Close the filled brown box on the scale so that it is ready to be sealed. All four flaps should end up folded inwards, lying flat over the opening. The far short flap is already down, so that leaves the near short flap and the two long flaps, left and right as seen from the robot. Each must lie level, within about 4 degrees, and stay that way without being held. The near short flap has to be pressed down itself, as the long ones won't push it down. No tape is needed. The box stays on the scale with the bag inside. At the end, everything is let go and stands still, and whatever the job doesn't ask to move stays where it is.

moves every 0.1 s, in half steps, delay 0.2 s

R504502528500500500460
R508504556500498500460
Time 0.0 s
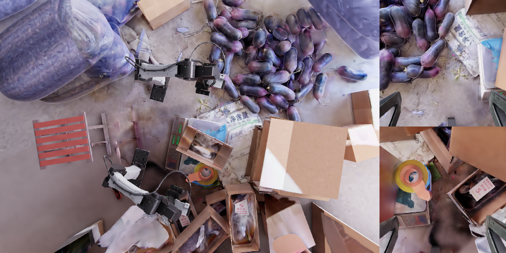C592 R478898153543589488472500404088 L518897293542590487472499404098

R508504579500500500460
R504498582499504498460
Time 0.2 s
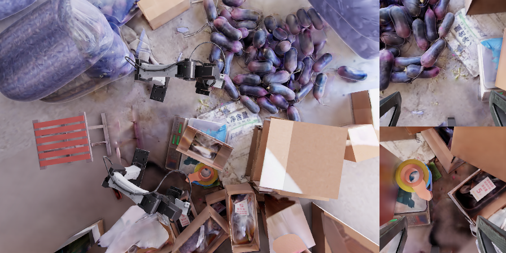C592 R479899157542590490475501403059 L518897293542590487472499404098

R502494580499508496460
R498496552499512496472
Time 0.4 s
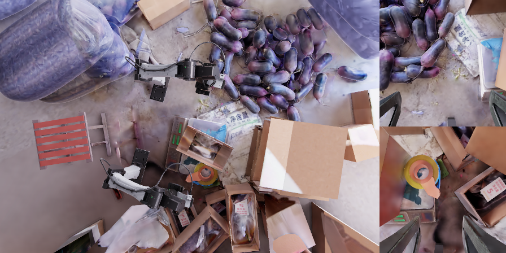C592 R480900165541591491479500402029 L518897293542590487472499404098

R498500551499512496488
R499502556497512497500
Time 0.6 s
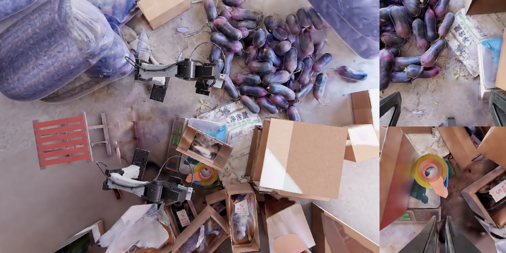C592 R481900172541591491479500402000 L518897293542590487472499404098

R502502574499508496500
R502498549499512496500
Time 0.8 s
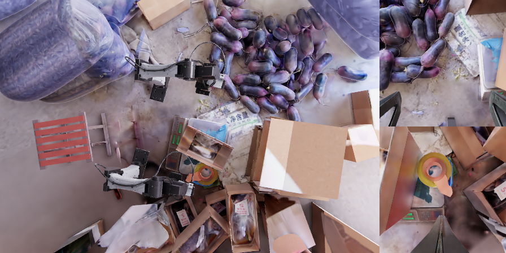C592 R482901179541591491480499402000 L518897293542590487472499404098

R503502547499514496500
R508508556499512498500
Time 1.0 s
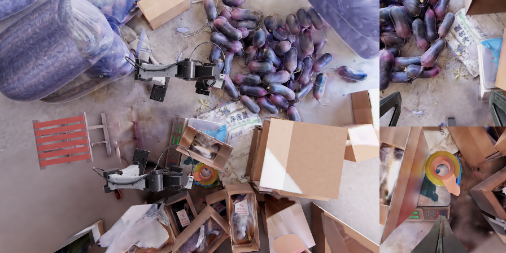C592 R482901183541591492481500402000 L518897293542590487472499404098

R510514572500508500500
R510512549498510501500
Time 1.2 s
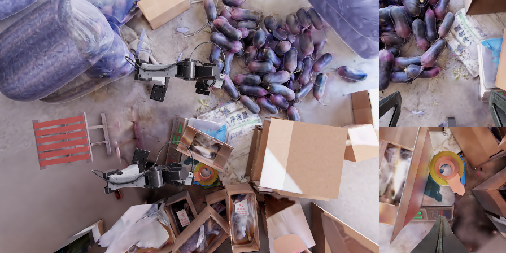C592 R482901188542590491480500402000 L518897293542590487472499404098

R510512549498512499500
R512510557499510496500
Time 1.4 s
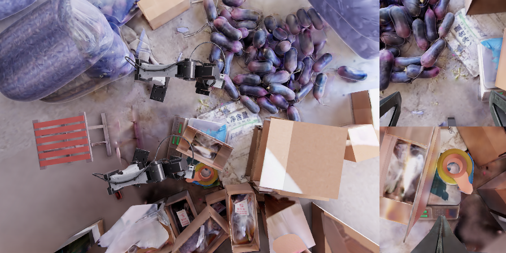C592 R482903196540591491481499402000 L518897293542590487472499404098

R514514573499508496500
R515508552498510494500
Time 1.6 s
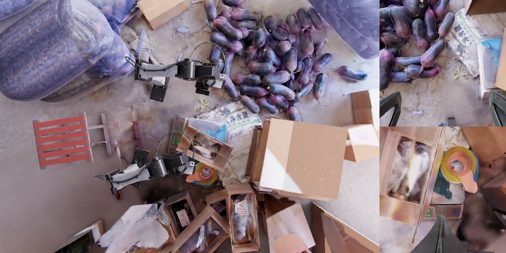C592 R482905201539592491481498402000 L518897293542590487472499404098

R517508553500510494500
R519504553502508491500
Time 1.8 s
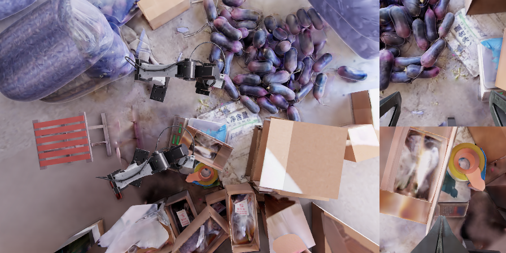C592 R483907206538592490482497402000 L518897293542590487472499404098

R519506559502506491500
R519504553502506491500
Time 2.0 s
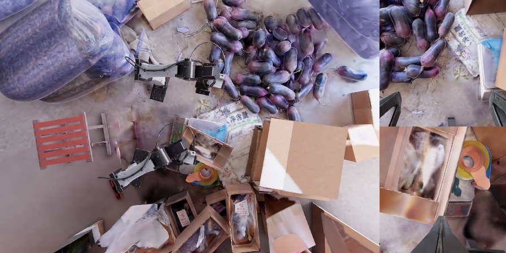C592 R483909210538592489481497402000 L518897293542590487472499404098

R517494537502508491500
R516492529503508489500
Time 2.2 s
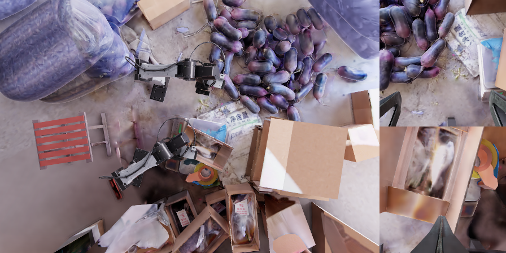C592 R484911214537592489481496402000 L518897293542590487472499404098

R518490526503506489500
R515492525502504491500
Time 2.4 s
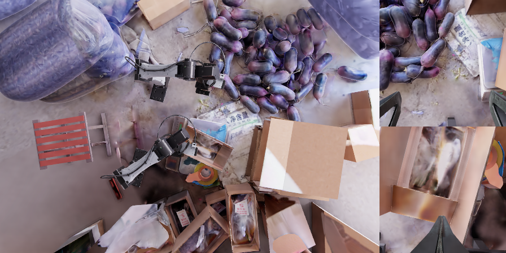C592 R484912217538592489480496402000 L518897293542590487472499404098

R515496523500504494500
R515492523502504491500
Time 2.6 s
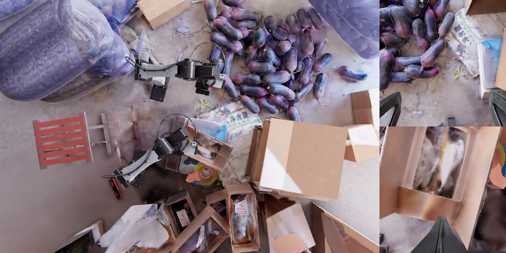C592 R484913218537592489480496402000 L518897293542590487472499404098

R515490523504502491500
R514488521503502489500
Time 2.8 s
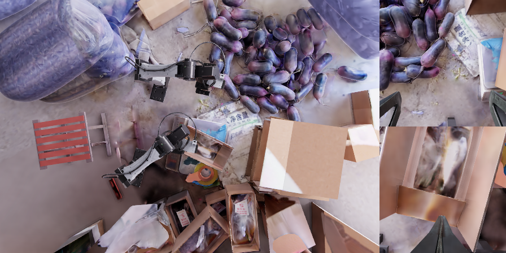C592 R484914220537592488480496402000 L518897293542590487472499404098

R514490519502502491500
R513490515500502494500
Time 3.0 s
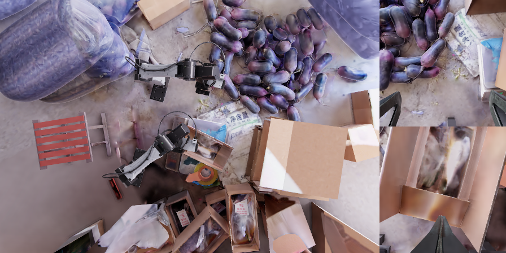C592 R485914221538592489480497402000 L518897293542590487472499404098

R513490511500504494500
R512486507502504491500
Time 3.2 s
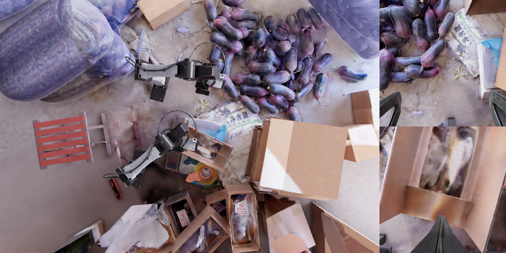C592 R485915222537592489480497402000 L518897293542590487472499404098

R510482506502502491500
R510482506502502491500
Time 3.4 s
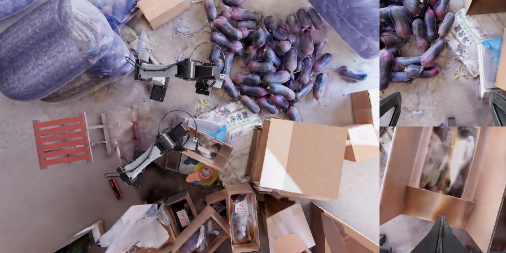C592 R485915222537592489480496402000 L518897293542590487472499404098

R510482506502502491500
R510486506502502493500
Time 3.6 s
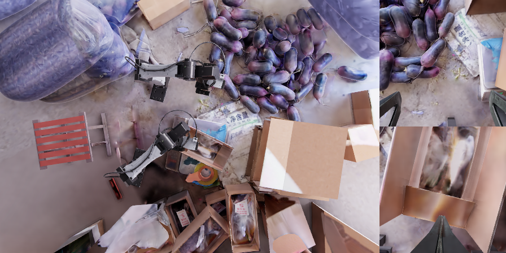C592 R485915222538592489480496402000 L518897293542590487472499404098

R507490502
R504494501
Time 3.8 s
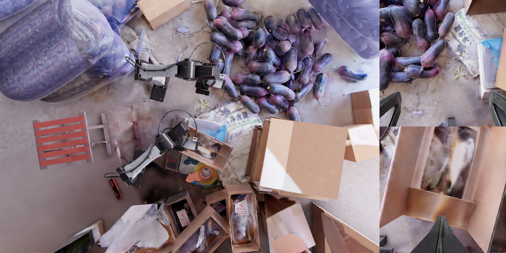C592 R486913223540591489479498402000 L518897293542590487472499404098

hold
hold
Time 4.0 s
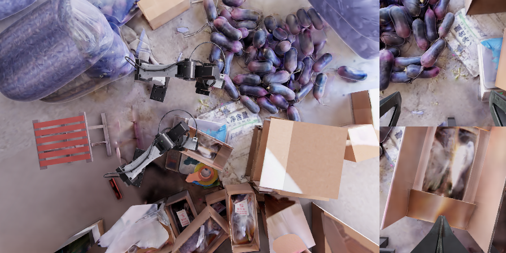C592 R486913223540591489479498402000 L518897293542590487472499404098

hold
hold
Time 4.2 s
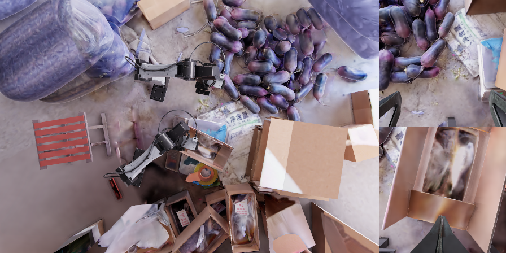C592 R486913223541591489479498402000 L518897293542590487472499404098

R501532502
R503562503
R493568496495500505500
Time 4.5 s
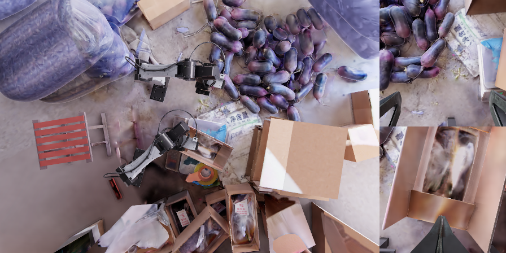C592 R488914225543590491479500402000 L518897293542590487472499404098

R482566488493500506500
R487556491
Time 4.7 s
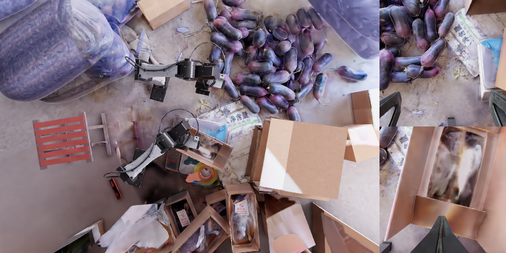C592 R489920225542590490479499402000 L518897293542590487472499404098

R485556490
R484544488
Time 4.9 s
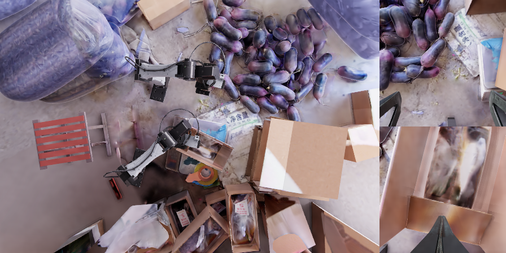C592 R489924225542590490479499402000 L518897293542590487472499404098

R484526488
R484522488
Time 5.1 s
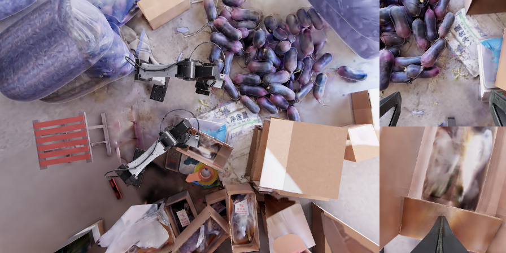C592 R489928225541591489479498402000 L518897293542590487472499404098

R484520488
R482522488
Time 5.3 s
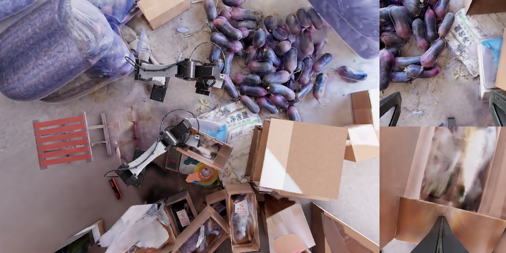C592 R489930225541590489479498402000 L518897293542590487472499404098

R482522488
R484520488
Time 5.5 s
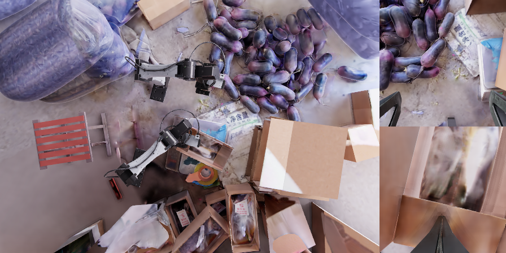C592 R489932225541590489478498402000 L518897293542590487472499404098

R484520488
R482524488
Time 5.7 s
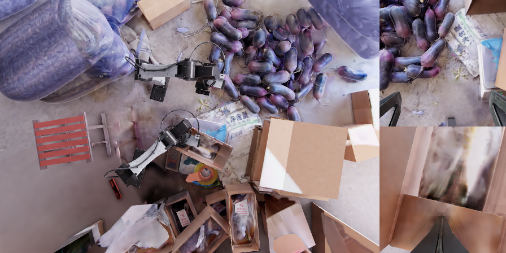C592 R489932225542590489478499402000 L518897293542590487472499404098

R482524486
R480524487498500507500
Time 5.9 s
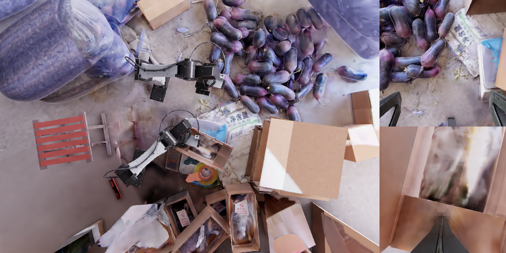C592 R489932225543590490478499402000 L518897293542590487472499404098

R480524487498500507500
R480524487496500507500
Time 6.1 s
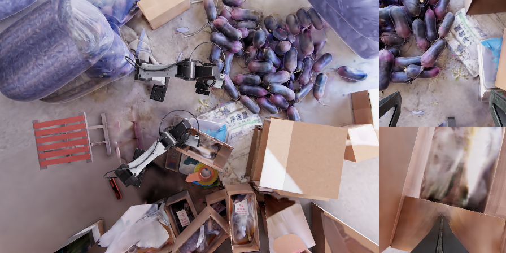C592 R489932225544589490478500402000 L518897293542590487472499404098

R480524487496500509500
R480524487496500509500
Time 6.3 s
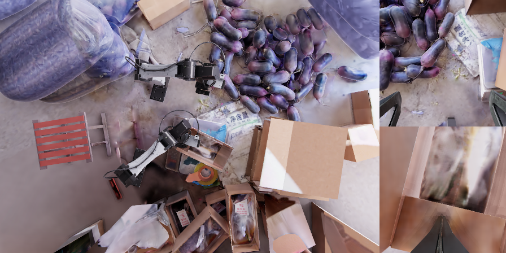C592 R489932225544589490478500402000 L518897293542590487472499404098

R480524489496498509500
R483522490496498509500
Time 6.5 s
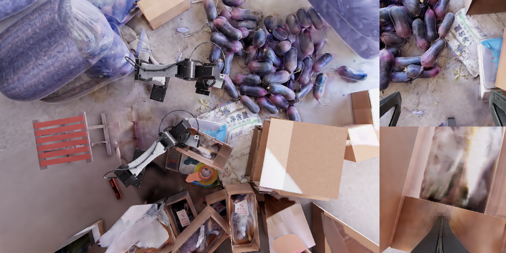C592 R489932225545589490478500402000 L518897293542590487472499404098

R483522490496498509500
R483522490496498509500
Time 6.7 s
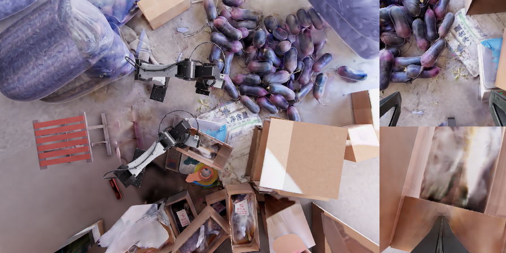C592 R489933225545589491478501402000 L518897293542590487472499404098

R488496493496498509500 L507510475495504504460
R493472496498498509500 L515520450491508507460
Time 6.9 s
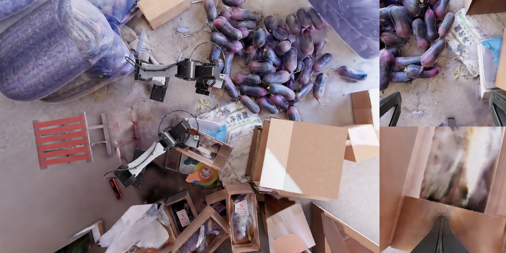C592 R489933225545589491478501402000 L518897293542590487472499404098

R499456498500498506500 L523530427486510510460
R516442514508498498500 L524534416482510511460
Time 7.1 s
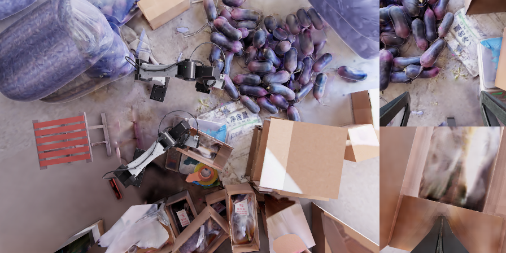C592 R486932223541590487478496402000 L519898291541590486470498404059

R521436517509498495500 L523534412480510512460
R516454512508498498500 L513522436484506509472
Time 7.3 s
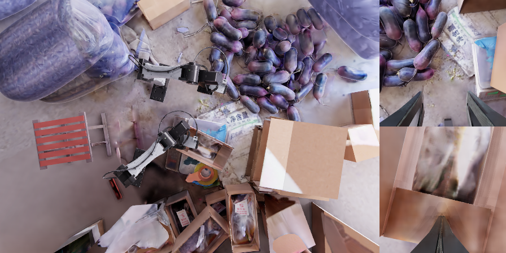C592 R487927224541590488478497402000 L522902283537591480466493406020

R510444497511498495500 L511520437482506509487
R501430483513498494500 L513520430482508509500
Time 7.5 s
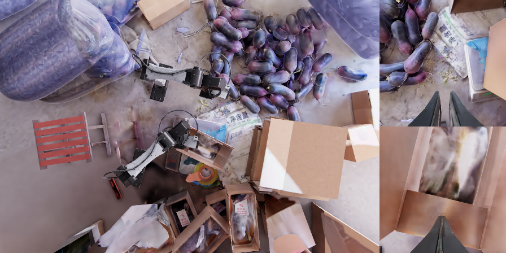C592 R488924224542590490478499402000 L523904278534591477465489407000

R497408476518498489500 L518526416480510510500
R497408482519496486500 L512524432484508511500
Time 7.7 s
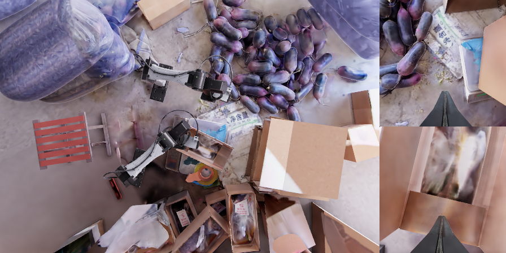C592 R487923223540591489477498403000 L524905274533591474463487408000

R490418465520496484500 L508522431482508511500
R483436447521496486500 L510522424482510509500
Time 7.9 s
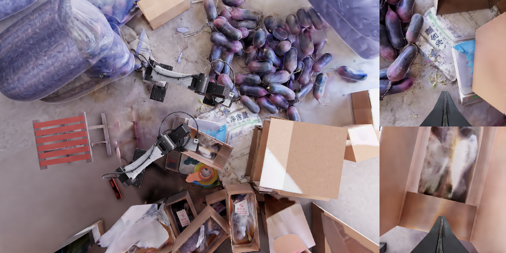C592 R487916220543590493477504403000 L526909268529591469461481410000

R475446428519496486500 L512526411480512512500
R476464444514492490500 L505524430484508511500
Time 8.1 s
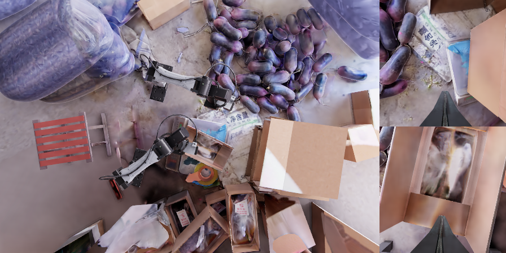C592 R486911215547588497475510404000 L527910262526590465459478412000

R475488449514490492500 L505520430482508511500
R475512447514488492500 L505516424480510510500
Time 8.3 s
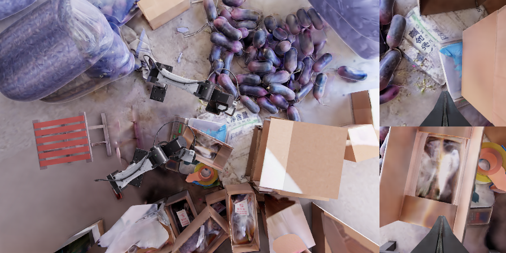C592 R484909209550587500475515404000 L528913257522590462458474413000

R469520434517490493500 L505522409479512512500
R473508456512488492500 L502516427484510511500
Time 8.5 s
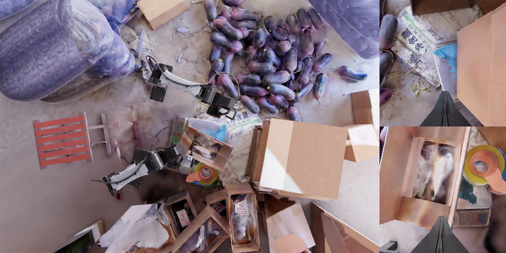C592 R483910205551586502474517405000 L528914253521589459457471415000

R486522479514486492500 L498510426482510511500
R498546494516486489500 L500504419479510508500
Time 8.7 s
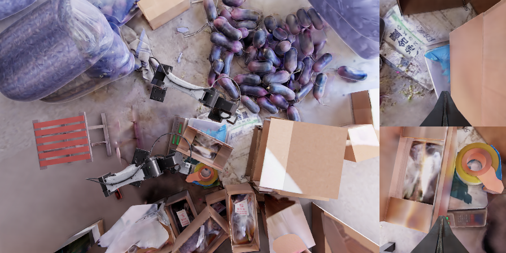C592 R481912198553585504473521406000 L528918247515588456455466417000

R497566490517488493500 L500504404477512508500
R493546496512488497500 L497496424481510505500
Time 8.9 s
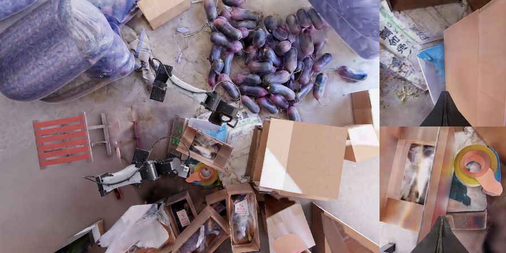C592 R482917196556583508475526407000 L528921240511587452454462420000

R511516530514488492500 L491492424479508506500
R533496559519488486500 L485486417477510507500
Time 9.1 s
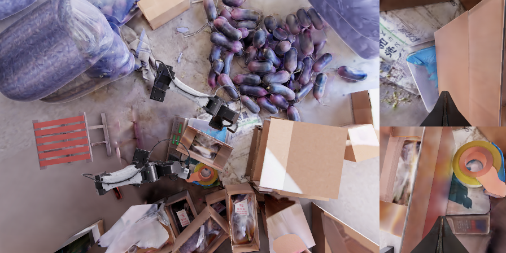C592 R481922195555583510475528407000 L528923236508586450454459422000

R534494561520492488500 L480490421479510508500
R528510569519496495500 L473498420486508508500
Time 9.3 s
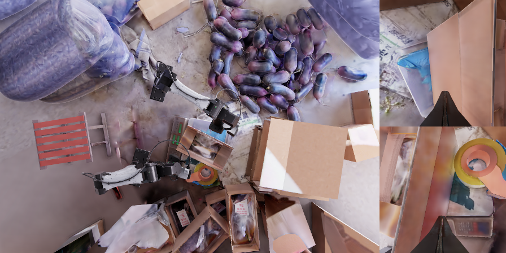C592 R485921200561578515480533408000 L526923229505584445452454425000

R529518575522500496500 L472494423488504503500
R521514559518500497500 L476492438492502500500
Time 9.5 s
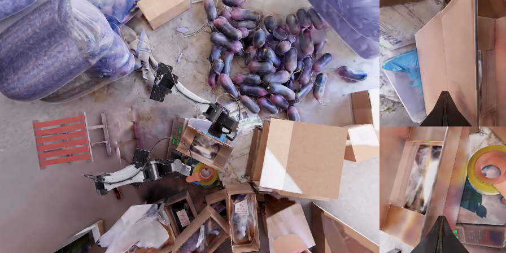C592 R488921203562576518482537409000 L525924226503583444452452427000

R514530542515502500500 L479512448494500502500
R514540534514504498500 L484534457
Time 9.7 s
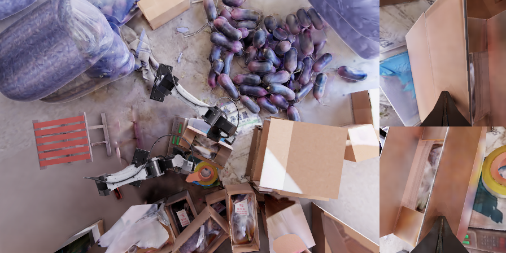C592 R490923210563574523484542411000 L522924220503581442451451428000

R510550526508502500500 L486550471
R502554516 L486556481504498505500
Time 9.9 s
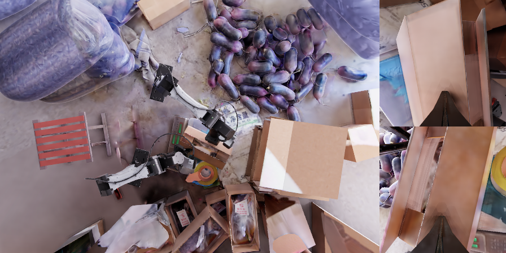C592 R492926213565571526485546413000 L521925216504580440450449430000

R500540506 L493550491
R499528502 L496544495
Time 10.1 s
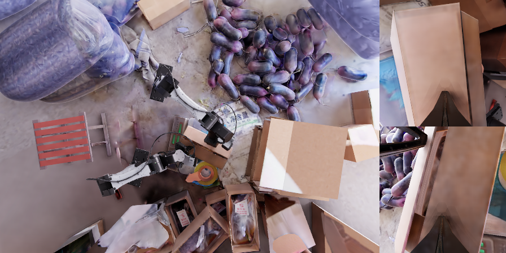C592 R492930214565571527484547413000 L520929214503580440451449430000

R498518501 L497534497
R496522499 L496530499
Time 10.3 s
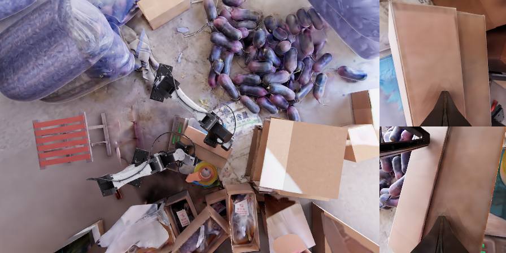C592 R492931215566570527484548414000 L520931214503580440451449430000

R493490498 L495494505505500503500
R488458495 L494458510505500505500
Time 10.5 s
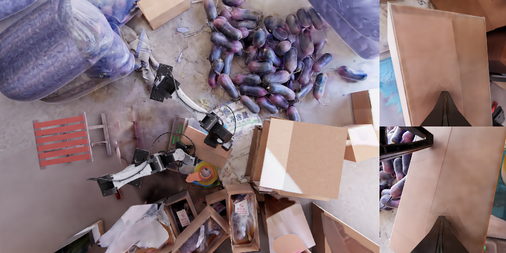C592 R493931215566570527484548414000 L521931214504579439451448430000

R482414486499500502540 L500416521505500503540
R484374480501500496540 L517376522498500494540
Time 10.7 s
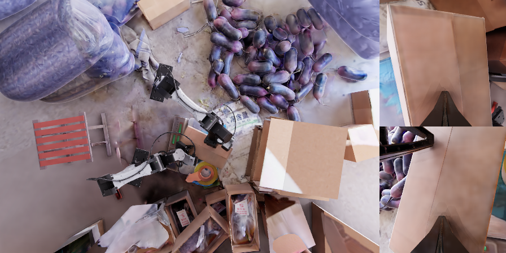C592 R490930214562575525481545413008 L518929216499582443454449428008

R487340475506500486540 L526356526492500488540
R486328471507498481540 L531358535492502488540
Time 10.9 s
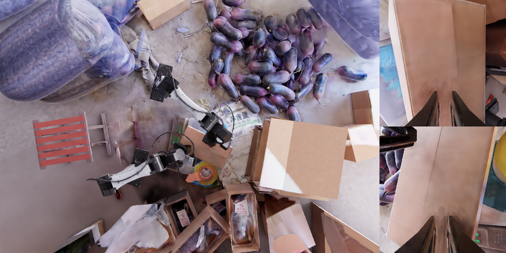C592 R487923212559577523479543412044 L518919218499583444454449427043

R491374484506494484540 L523408523493504490540
R499420498506492484530 L519452503491506490530
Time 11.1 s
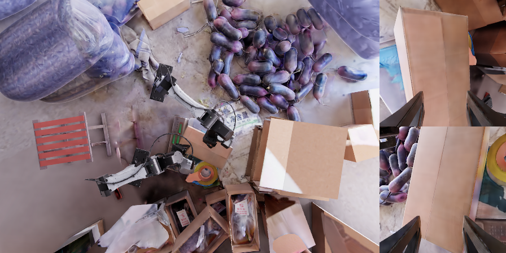C592 R486914209560576522477543413068 L519910221500583444455450426067

R501462504504492491515 L507486494495506497515
R499472502502494493505 L505490495496504499505
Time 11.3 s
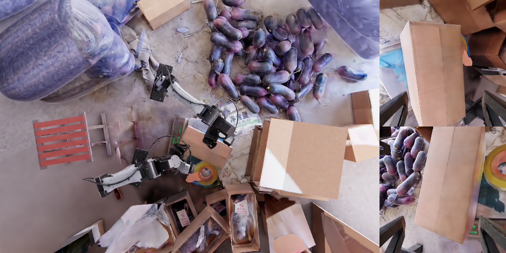C592 R486908208563574524480545413095 L521906222503582442453450427095

R499472502502494493500 L505486495495504497500
R501472502502494493500 L505482495495504495500
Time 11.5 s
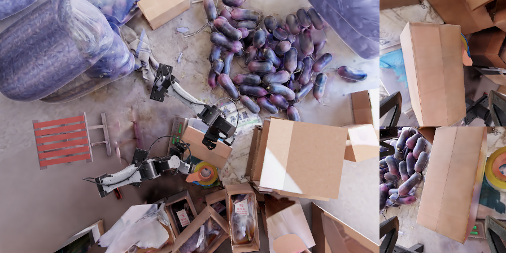C592 R486908208563574524480545413098 L521906222502582443453450427097

R501472502502496493500 L503486497495504497500
R499480502503496495500 L501494498
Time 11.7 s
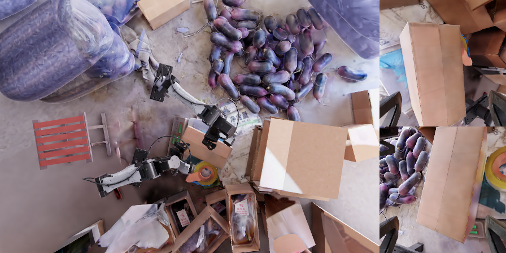C592 R486906209563573525481546413098 L521905222502581441452450428097

R499490502
R498496501
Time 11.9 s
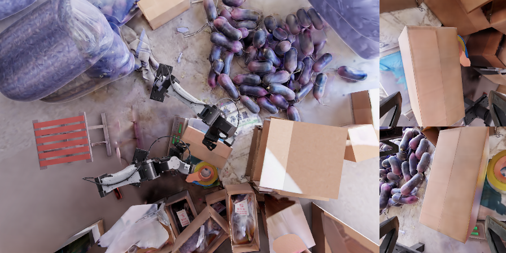C592 R486905209564572526482546413098 L521904222502581441451449429097

hold
hold
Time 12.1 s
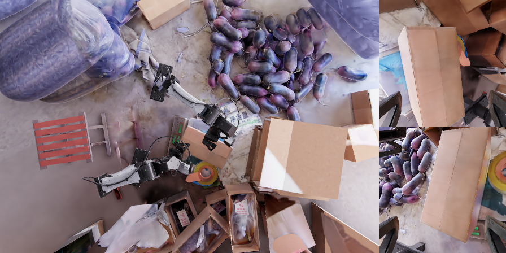C592 R486905209564572527483547413098 L521905222502580441451449429097

hold
hold
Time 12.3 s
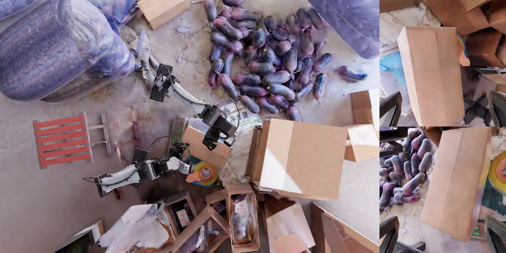C592 R486905209564572527483547413098 L521905222502580441451449429097

hold
hold
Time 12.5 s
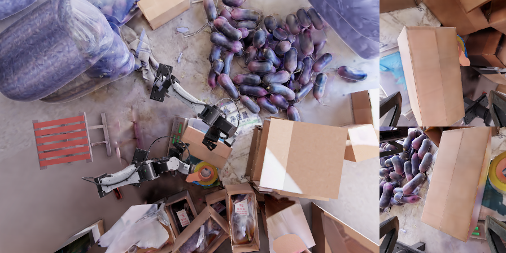C592 R486905209564572527483547413098 L521905222502580441451449429097

hold
hold
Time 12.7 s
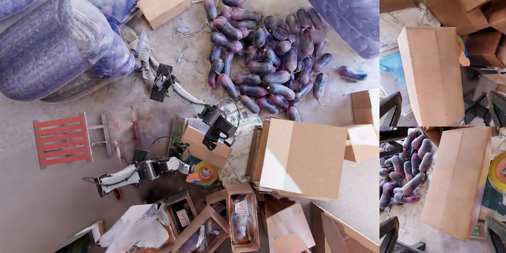C592 R486905209564572527483547413098 L521905222502580441451449429097

hold
hold
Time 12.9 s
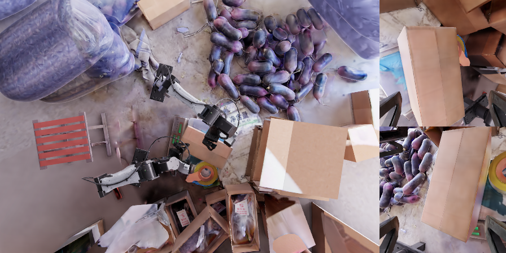C592 R486905209564572527483547413098 L521905222502580441451449429097

hold
hold
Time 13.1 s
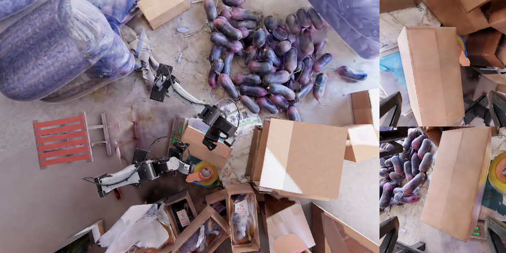C592 R486905209564572527483547413098 L521905222502580441451449429097

hold
hold
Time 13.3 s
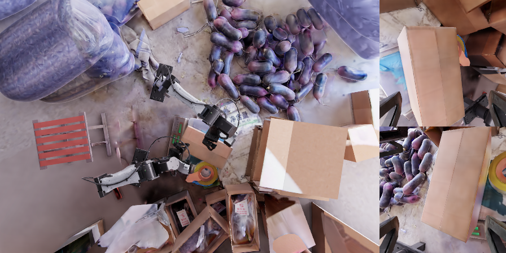C592 R486905209564572527483547413098 L521905222502580441451449429097

done
